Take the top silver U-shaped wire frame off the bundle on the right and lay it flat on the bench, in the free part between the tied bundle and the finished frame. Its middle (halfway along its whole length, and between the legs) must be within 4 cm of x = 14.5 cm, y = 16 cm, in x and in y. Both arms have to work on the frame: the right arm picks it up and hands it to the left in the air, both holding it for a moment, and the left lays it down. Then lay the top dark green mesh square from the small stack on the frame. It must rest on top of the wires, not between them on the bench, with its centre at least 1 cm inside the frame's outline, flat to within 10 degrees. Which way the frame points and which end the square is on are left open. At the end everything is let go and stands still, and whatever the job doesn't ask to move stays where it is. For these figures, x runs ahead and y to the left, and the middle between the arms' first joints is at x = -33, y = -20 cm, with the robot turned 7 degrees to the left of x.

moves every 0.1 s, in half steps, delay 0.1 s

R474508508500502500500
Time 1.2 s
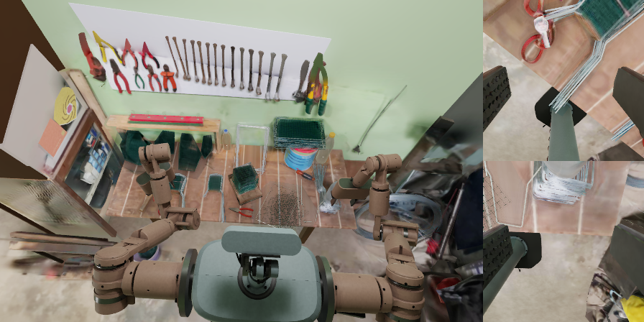C557 R617785376498600501600502498082e635752332 L412786394499600506579497561081e433754346

R455516513500506498500
R421526521500508498500
R400534528500510498500e439504516
R394540541500508500500e437496518
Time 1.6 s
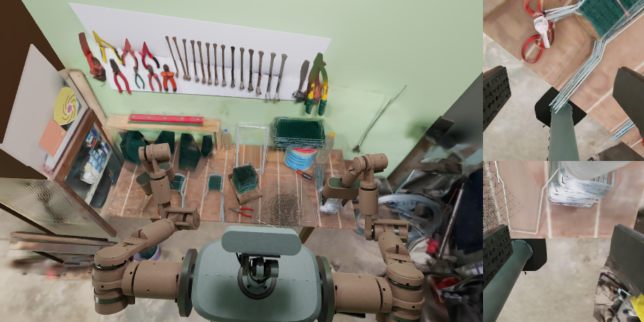C557 R605790379499600500600501491082e627754333 L412786394499600506579497561081e433754346

R403540552502506500500
R422542573
R439544588
R463534578
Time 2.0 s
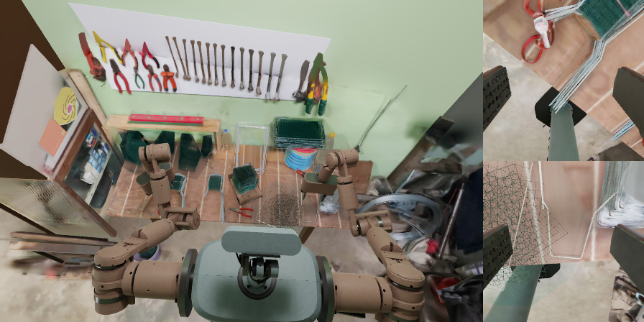C557 R588798389499600501599501486082e616753337 L412786394499600506579497561081e433754346

R474524564
R490510535
R499500512
R504498502
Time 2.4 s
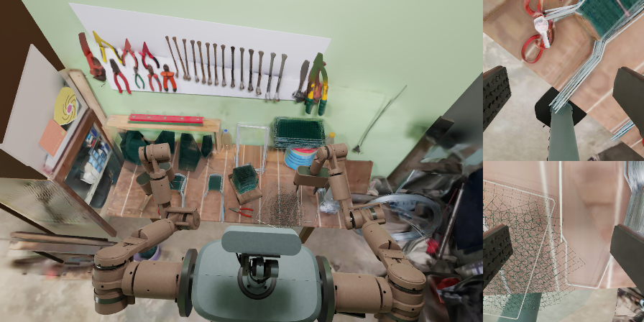C557 R582804402499600501599501486082e608747342 L412786394499600506579497561081e433754346

R504496502
R504496502
R502498502
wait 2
R503514516500500500460
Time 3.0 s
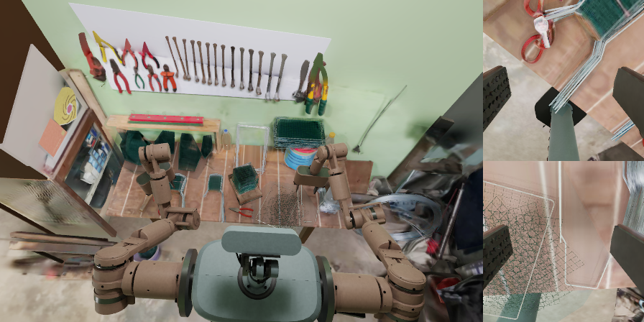C557 R583804403499600501599501487082e608746342 L412786394499600506579497561081e433754346

R504530532500502500460
R503552550498502500464
R504564564500500500478
R504564558500500500490
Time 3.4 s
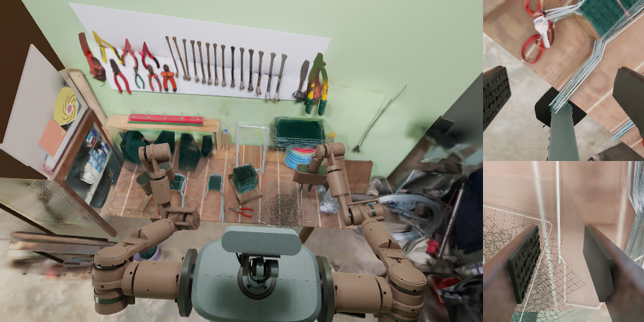C557 R584812410499600500599501486032e606742345 L412786394499600506579497561081e433754346

R501558548
R498542528
R495526510
R496520502
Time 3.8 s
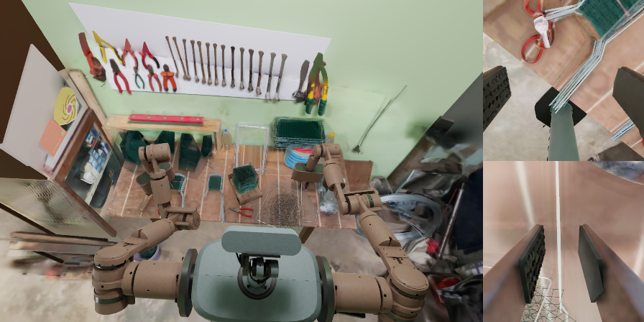C557 R585823418499600501599501486027e601732351 L412786394499600506579497561081e433754346

R500516500
R500506500
hold
hold
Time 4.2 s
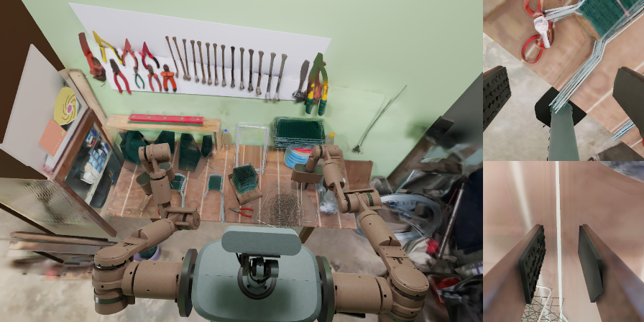C557 R585825419499600501599501486026e600730351 L412786394499600506579497561081e433754346

hold
R500502500500500500474
R498500500500500500474
R500500500500500500494
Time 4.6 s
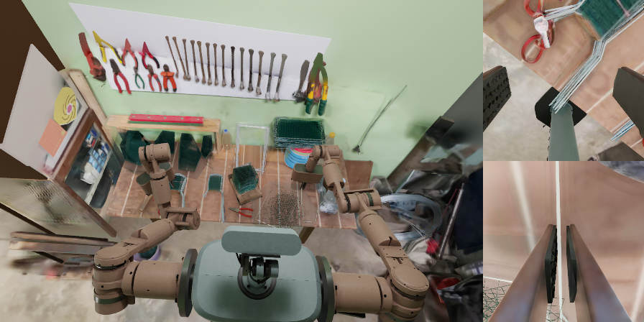C557 R585825419499600501599501486004e600730351 L412786394499600506579497561081e433754346

hold
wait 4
R496486498 L526496500500514500500
R492472495 L552490503500528500500
R485454491500502500500 L586484505498546500500
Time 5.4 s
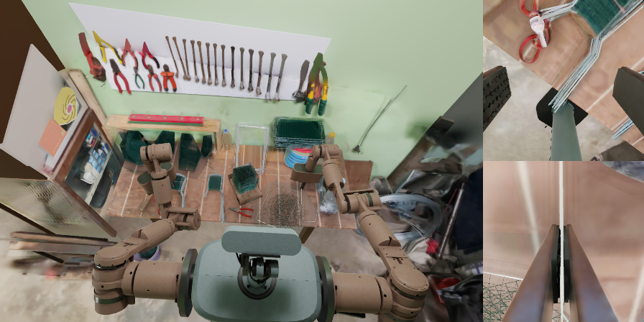C557 R583823419499600501599501487001e600731351 L415785394499600507582497557081e435754346

R481440487 L609482505498558502500
R471428490502508502500 L618480503498560502500
R461420492504516506500 L618480503498560500500
R451414493506520508500 L616480497498562500500e520488505
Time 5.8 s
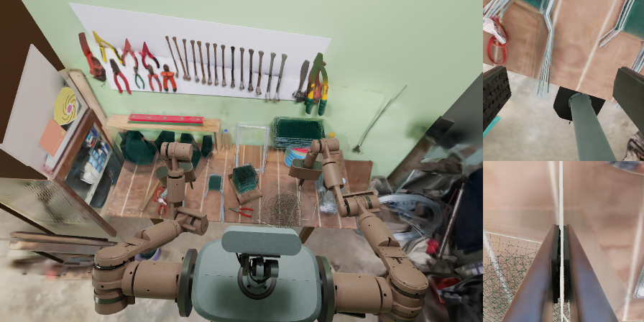C557 R578810417498600502598502481001e600735349 L437782395500600505598499520081e443751346

R445412493507524510500 L614480491500562500500e505490510
R429422492507528512500 L609482481500562502500
R419430491509530513500 L609484475498562502500
R407446486509534513500 L606484465498562502500
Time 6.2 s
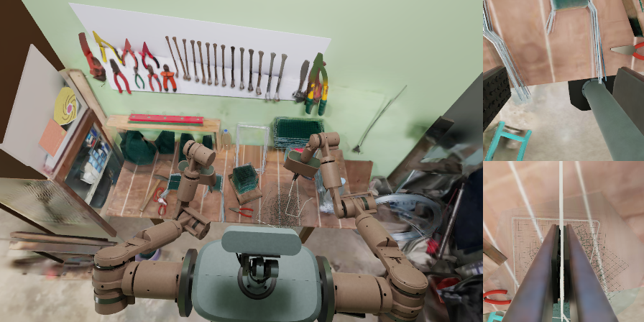C557 R567793415492599508592511462001e596736348 L461778392502600504597499475081e446748347

R401460482509536513500 L604484460500562502500
R394474478509536515500 L601486452500562502500
R392482477509538515500 L601486446498562502500
R390486475509538515500e450522467 L599486444498562502500e504456532
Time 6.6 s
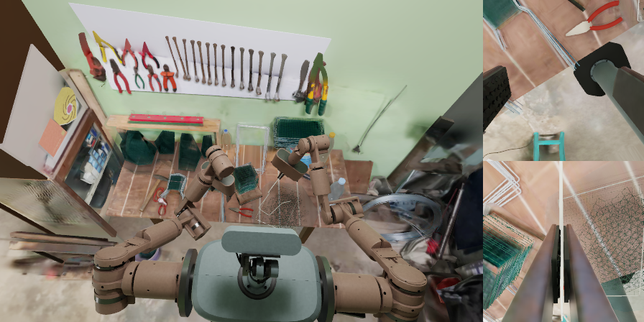C557 R549786413486598517578521441001e587739344 L481775384502600502580500439081e447745350

R390484475509536515500e456518469 L597484444498562502500
R413488481509528511500 L577486455500550502500
R431490486507522510500 L560490466500538502500
R463496492502512506500e492502495 L531494482500520500500e499466518
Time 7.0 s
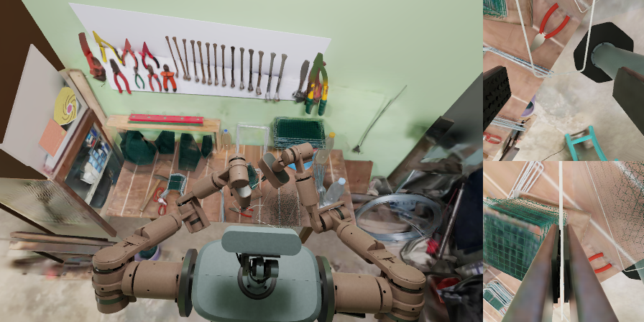C557 R529783409482595527556532424001e576743338 L500773373502600500548499412081e450735355

R488498495e508498503 L508498496
hold
hold
hold
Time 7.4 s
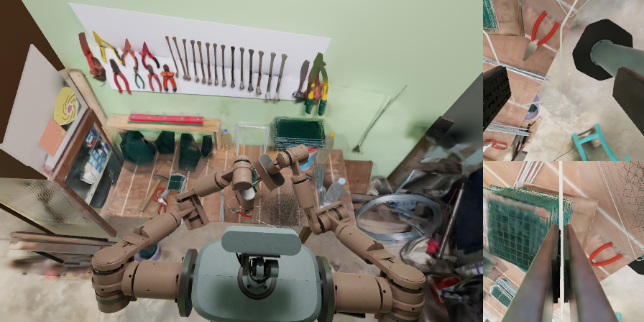C557 R524782407481594528552534422001e575744337 L505772370502600499540499408081e450732357

hold
L498518500504500504460
L494538498508500505460
L494554496510502505467
L494564498510502505480e481532491
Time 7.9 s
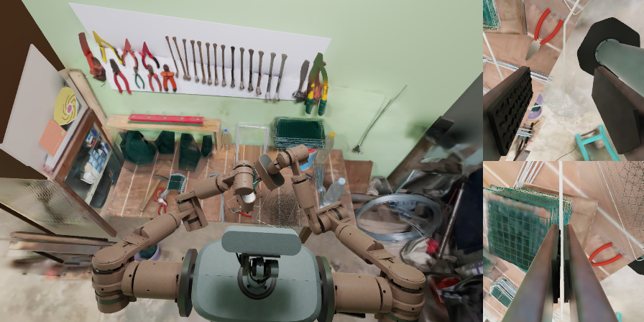C557 R524782407481594528552534422001e575744337 L504777370500600504540504408041e449734356

L494550498504500504491e484524493
L494534500
L498516500
L500504500
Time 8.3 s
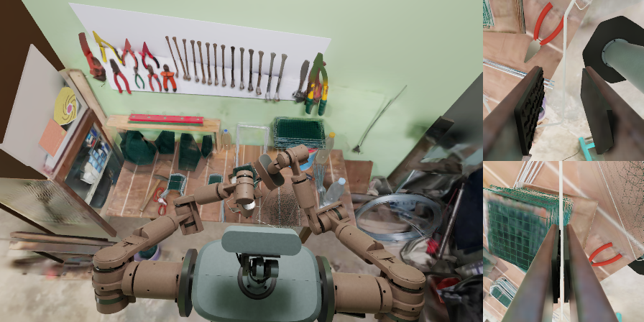C557 R524782407481594528552534422001e575744337 L503785370498600507540507408028e447738355

hold
hold
L500500500500500500473
L500500500500500500473
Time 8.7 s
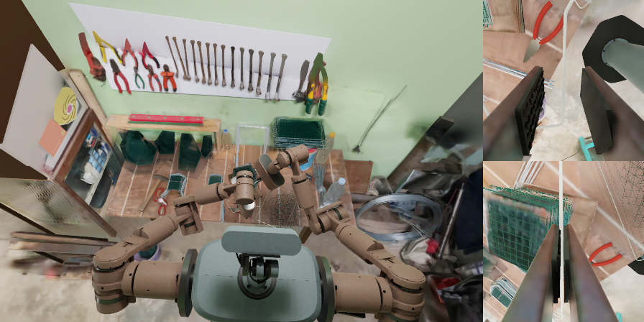C557 R524782407481594528552534422001e575744337 L503785370498600507540507409027e446738355

L500500500500500500493
hold
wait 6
R500500500500500500526
R500500500500500500526
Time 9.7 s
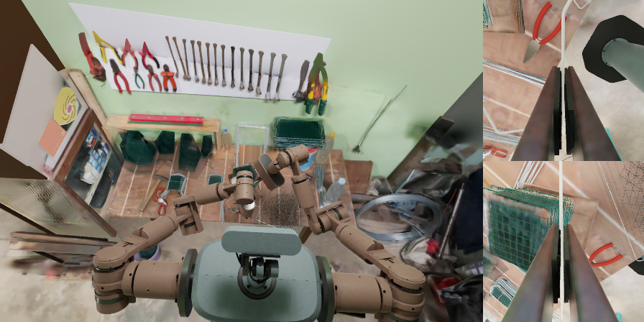C557 R524782407481594529552535422008e575744337 L503785370498600507539507408001e446738355

R498500500500500500512
hold
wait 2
R504482496
R507466490
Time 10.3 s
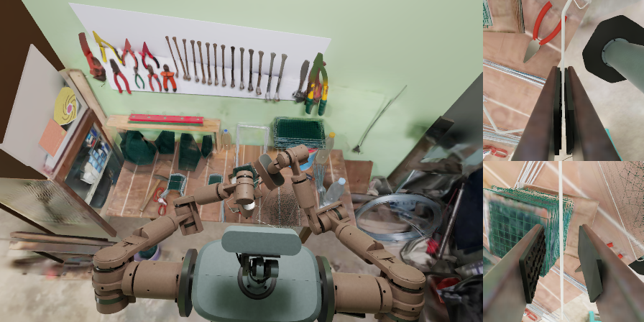C557 R524781407481594529552535422026e575743337 L503785370498600507539507408001e446739355

R533458480498492494500 L473500512500486498500
R556458472493484490500e554476539 L445500523498472498500
R580476473489480487500e573474544 L408498538496456496500
R597494476487474483500 L387498545496444494500
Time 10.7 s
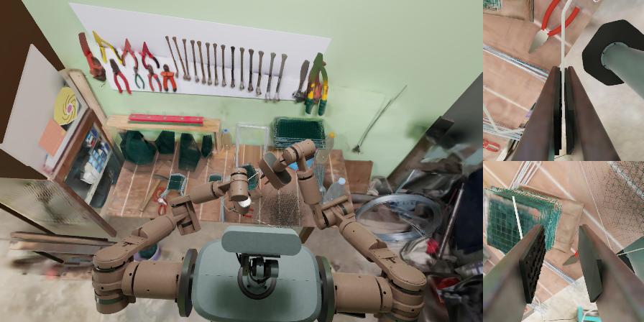C557 R531774402483596524559529425026e581740341 L496785373498600506552506415001e441741356

R601502476485474483500 L377504550496438496500
R599502474483474483500 L377508550496438496500
R599502474483474483500 L386536541496440496500
R599502474485474483500 L392562535496442496500
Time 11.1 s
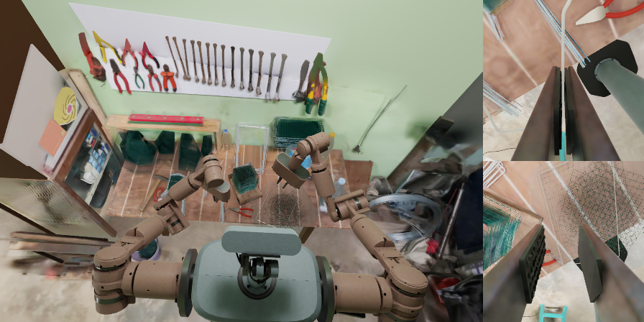C557 R551774396491599510576513437026e593737347 L472786383500600502584501445001e424747355

R581502479487480487500 L417598519498452498500e421556457
R563502484489486489500 L436620508500462500500
R534500492496492494500 L462620498498478500500
R512500497e518494503 L478610495498488502500
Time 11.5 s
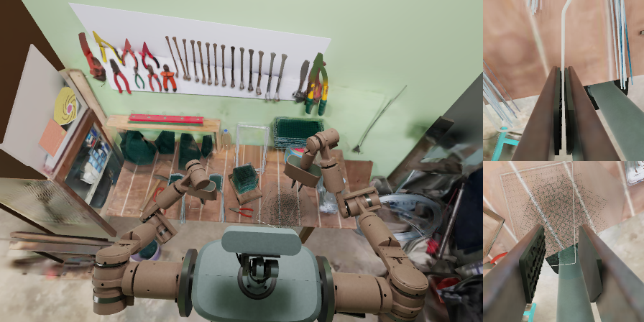C557 R566775392499600501585501447026e602735349 L457806388502600502597499474001e411757347

Re514494503 L490588497500494502500
L496570498
L498544498
L498524498e505512486
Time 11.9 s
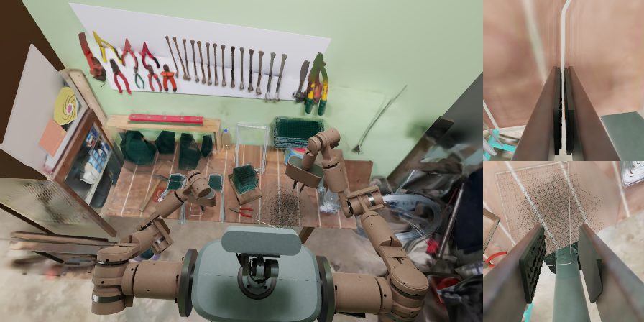C557 R567775391500600501586500448026e604734349 L455822387501600501598499479001e407763341

L498510498e507508492
L500504498
hold
hold
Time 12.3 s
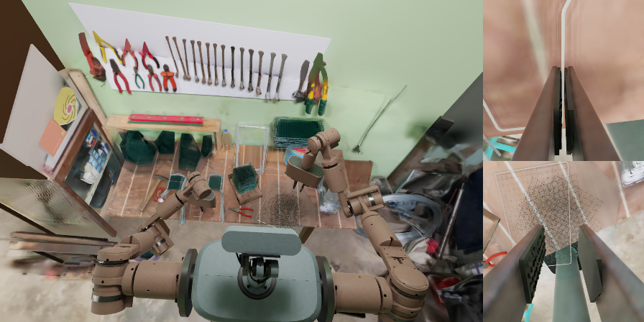C557 R567775391500600501586500448026e604734349 L454825387501600502598500478001e407764339

hold
L502500500500500500526
L502500500498500500526
L500500500500500500511
hold
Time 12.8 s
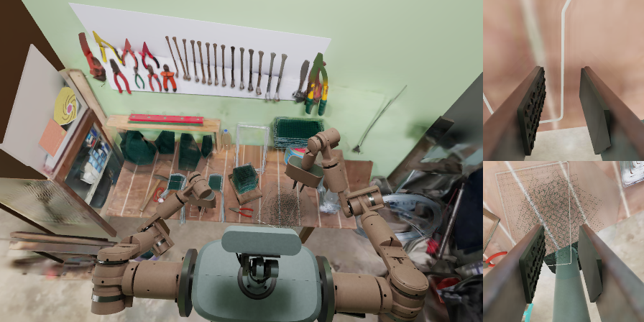C557 R567775391500600501586500448026e604734349 L454825387500600501598500479026e408764339

hold
hold
L500476500
L500450500
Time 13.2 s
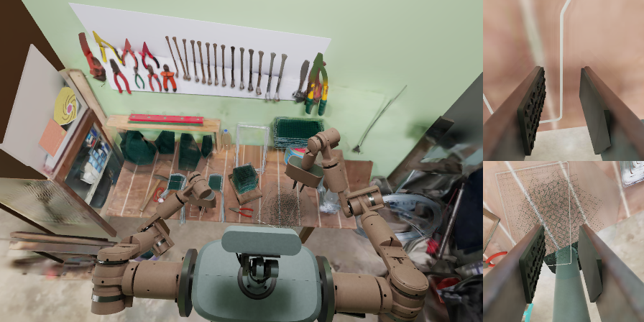C557 R567775391500600501586500448026e604734349 L455824387501600501598500478026e408764340

L515418509500496494500
L529398518501492488500
L560396536503484478500
L583402549504476470500
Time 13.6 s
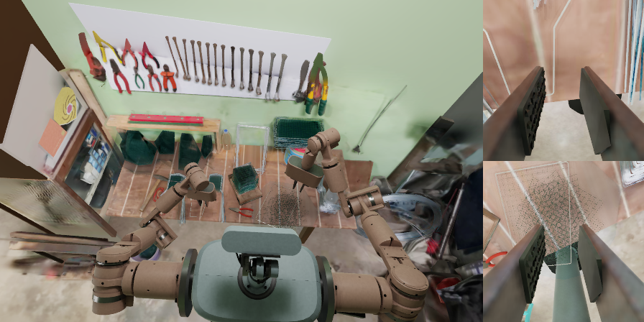C557 R567775391500600501586500448026e604734349 L458808390506600501598494483026e411760345

L596406554504472464500e558474522
L598408556504472462500e555474519
L606418558506470460500
L610426557505468458500
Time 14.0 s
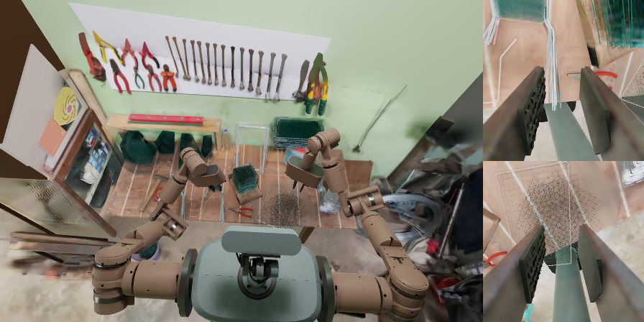C557 R567775391500600501586500448026e604734349 L477789401530595508595469503026e422755349

L614450557505466454500
L620468557505462452500e526526470
L597486542502468460500e508528471
L572496530502478470500
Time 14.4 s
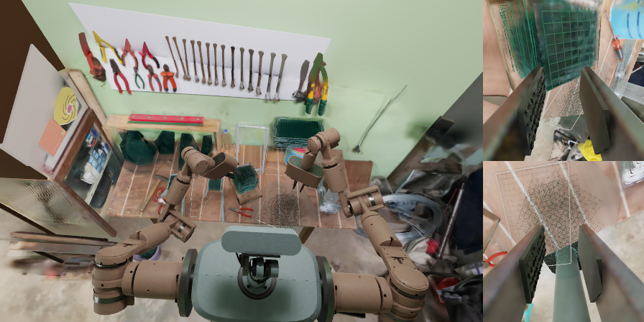C557 R567775391500600501586500448026e604734349 L500778413556580523576440524026e429756346

L535500514501488484500
L512502501e496506496
Le490500503
hold
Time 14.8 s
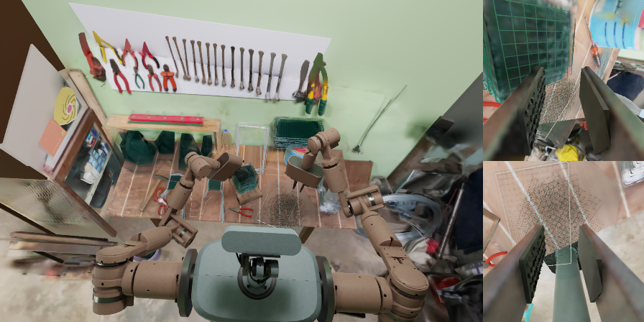C557 R567775391500600501586500448026e604734349 L507779416562574527568433530026e430759343

hold
hold
L511514511500494500500
L524528525500488500500
L532536530500494502500e491492513
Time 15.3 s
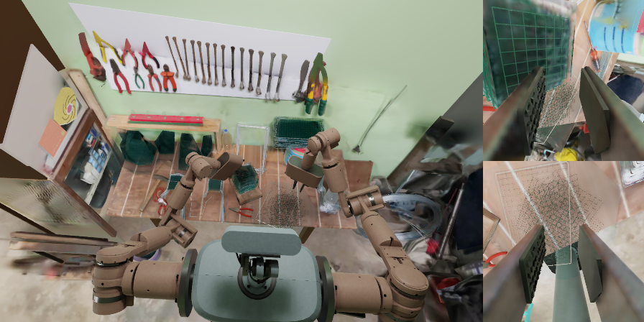C557 R567775391500600501586500448026e604734349 L508780418561574530567432532026e430759343

L536540532e481484523
L515530523
L502520508
L490510495e466504504
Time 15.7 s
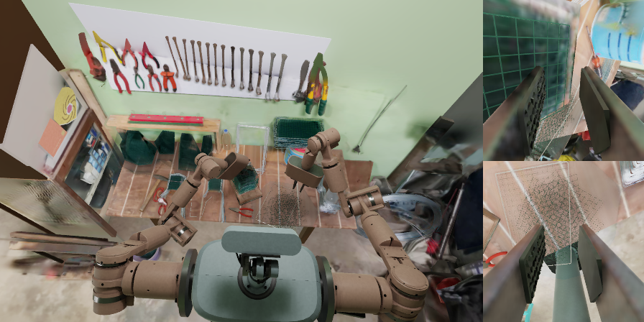C557 R567775391500600501586500448026e604734349 L514787422560574530566433533026e429758345

L477504489e452504505
L465504488
L461504486
L465502486
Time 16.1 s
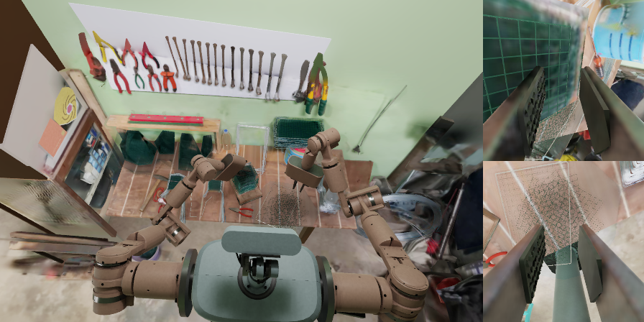C557 R567775391500600501586500448026e604734349 L509787421560574531566432532026e422758346

L471504488
L484492495e474498504
L494480498e481490513
L482484493507500488500
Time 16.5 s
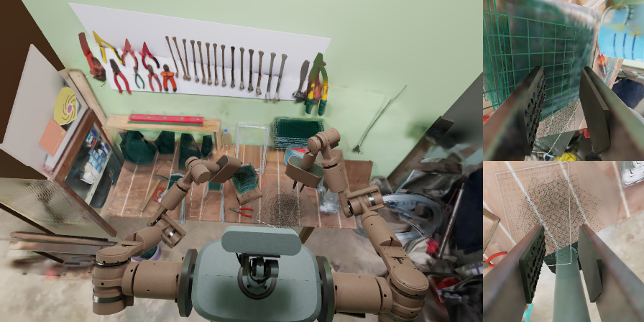C557 R567775391500600501586500448026e604734349 L505786419560574530566433533026e417761343

L465492484512500475500
L438502470518498461500
L423502461521498451500
L428510464515498459500
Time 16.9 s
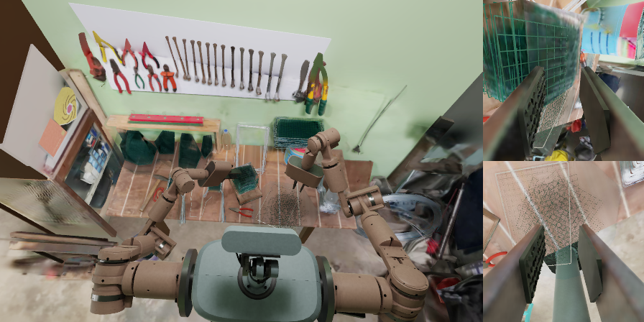C557 R567775391500600501586500448026e604734349 L497782415575555537550416522026e405769331

L442510472510498467500
L471504486505498482500
L488508495
hold
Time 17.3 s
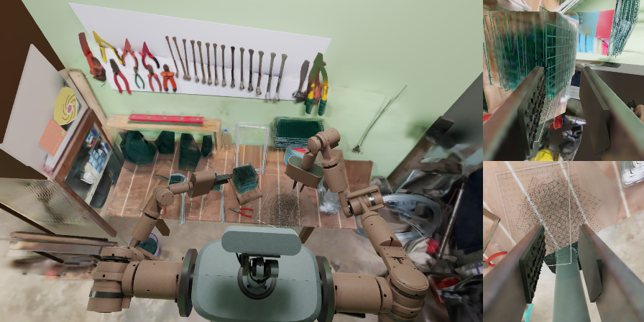C557 R567775391500600501586500448026e604734349 L487784411583537542533407516026e393776314

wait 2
L504506502505500490500
L508514503511500477500
L512528503514498463500
L518534505517498455500
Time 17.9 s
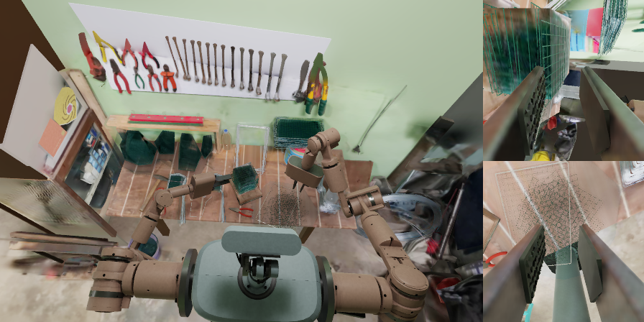C557 R567775391500600501586500448026e604734349 L489785411587524543523403508026e394777311

L523528509508498465500
L531512516501498478500
L529500514501500490500
L523500511
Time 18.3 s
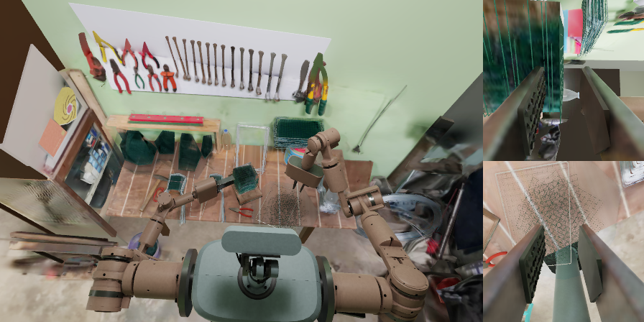C557 R567775391500600501586500448026e604734349 L494790413589504545504400501026e401779308

L510498505
hold
hold
hold
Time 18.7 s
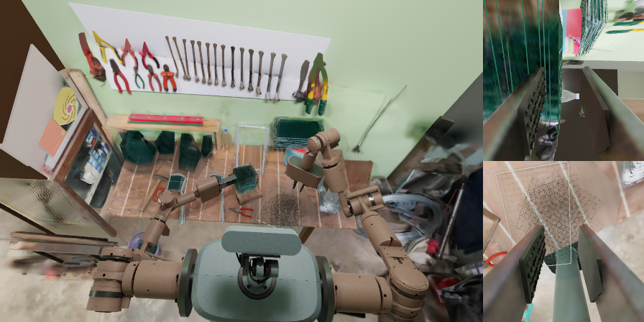C557 R567775391500600501586500448026e604734349 L496790414589503545503400501026e403779309

L500502500500500500474
L500502500500500500474
L500500500500500500494
hold
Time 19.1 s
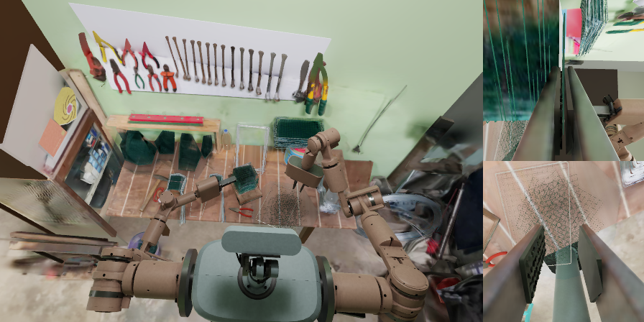C557 R567775391500600501586500448026e604734349 L496790414589503545503400501001e403779309

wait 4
L486490493498490502500
L471480486496482506500
L443482489498466506500
L420486501502450504500
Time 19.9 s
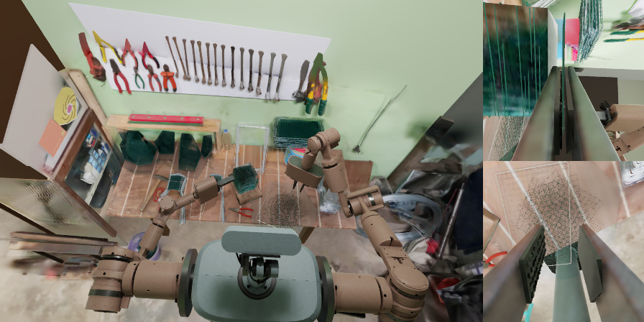C557 R567775391500600501586500448026e604734349 L491786414584506554504400504001e403781301

L413498513506442500500
L413506523508442498500
L417518515504442496500
L422522503502440494500
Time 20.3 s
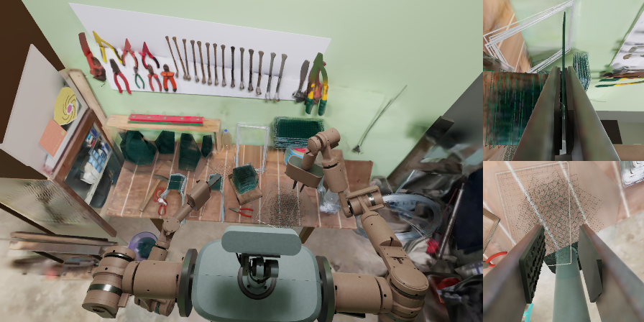C557 R567775391500600501586500448026e604734349 L473786417556503583503400501001e414783279

L434540470498440494500
L440552442494440496500
L455564413490444497500
L462570396488446497500
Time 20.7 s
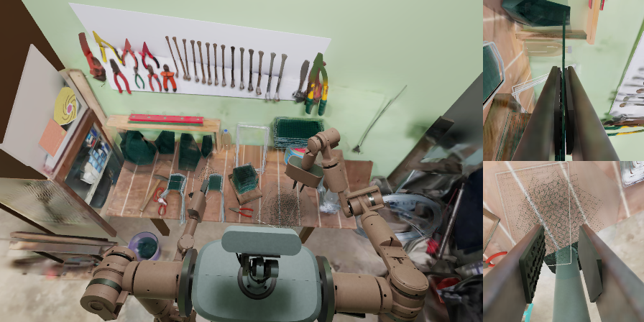C557 R567775391500600501586500448026e604734349 L458793410516503599500400503001e435778260

L467576390486446499500e518472437
L465574390486446499500
L474560409490458499500
L482544431492470500500e496504504
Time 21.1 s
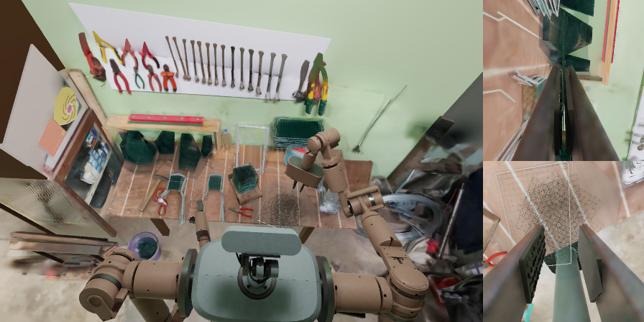C557 R567775391500600501586500448026e604734349 L450808388478511597497401511001e440773248

L492522466496484500500e492506506
L499508490
hold
hold
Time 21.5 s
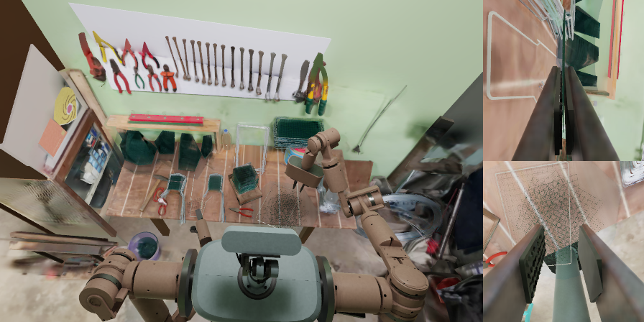C557 R567775391500600501586500448026e604734349 L448812381467514593496401513001e440773249

hold
L502510500494500498500
L504522498488500497500
L504530496488500493500e488506503
L502534496488500493500e480510507
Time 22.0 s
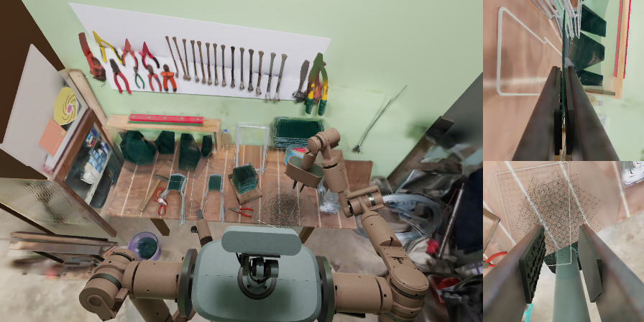C557 R567775391500600501586500448026e604734349 L449815381468519593494402519001e441773248

L502524498492500497500
L502512500
L500506500e477512513
Le477512511
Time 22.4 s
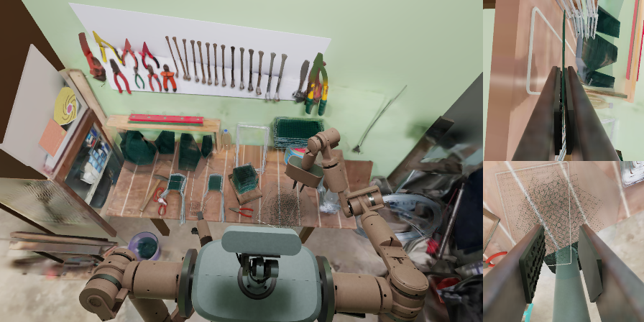C557 R567775391500600501586500448026e604734349 L449820380468525591492403523001e438774249

hold
hold
hold
hold
L500500500488500497516
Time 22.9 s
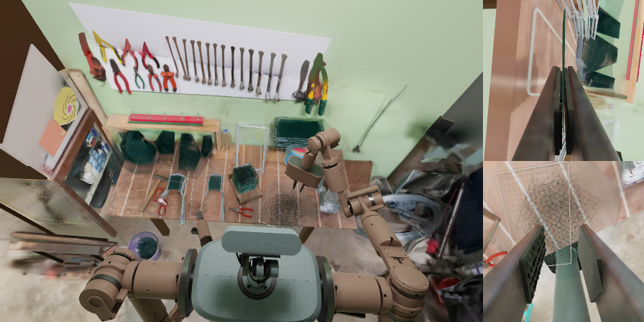C557 R567775391500600501586500448026e604734349 L449820381468525592492403523001e437775251

L500498502476500494516
L500496500473498486507e513492491
L498496500471498486500e498504508
L507498482483500491500
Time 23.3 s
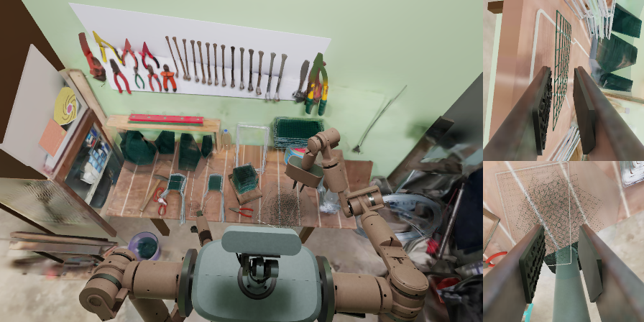C557 R567775391500600501586500448026e604734349 L449820380470541586489409540016e439774248

L514496465498498494500
L511500451506500502500e464500474
L505496448512500505500e445506479
L503494448515502509500
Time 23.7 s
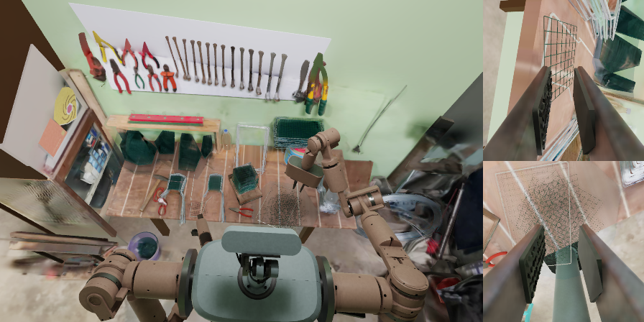C557 R567775391500600501586500448026e604734349 L450818374470542585485409540016e437773246

L505494448514502507500
L502498468508502505500e467502492
L501500488e478506503
hold
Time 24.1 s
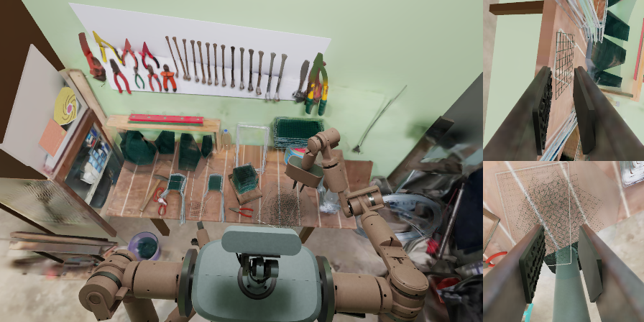C557 R567775391500600501586500448026e604734349 L451818366469535589489406533016e430773242

hold
hold
hold
hold
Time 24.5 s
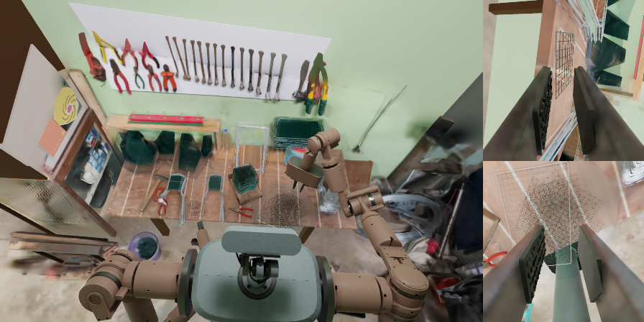C557 R567775391500600501586500448026e604734349 L451818365469534589489406533016e429774243

hold
hold
hold
hold
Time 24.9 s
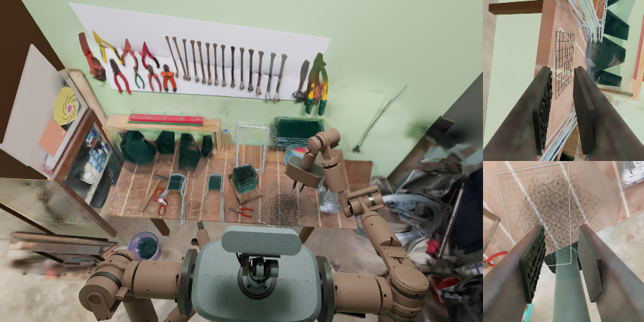C557 R567775391500600501586500448026e604734349 L451818365469534589489406533016e429774243

hold
hold
hold
hold
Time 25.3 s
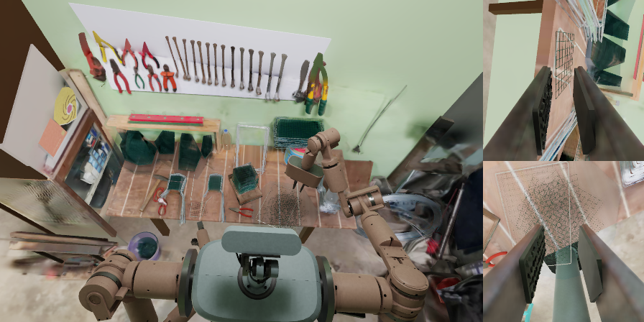C557 R567775391500600501586500448026e604734349 L451818365469534589489406533016e429774243

done
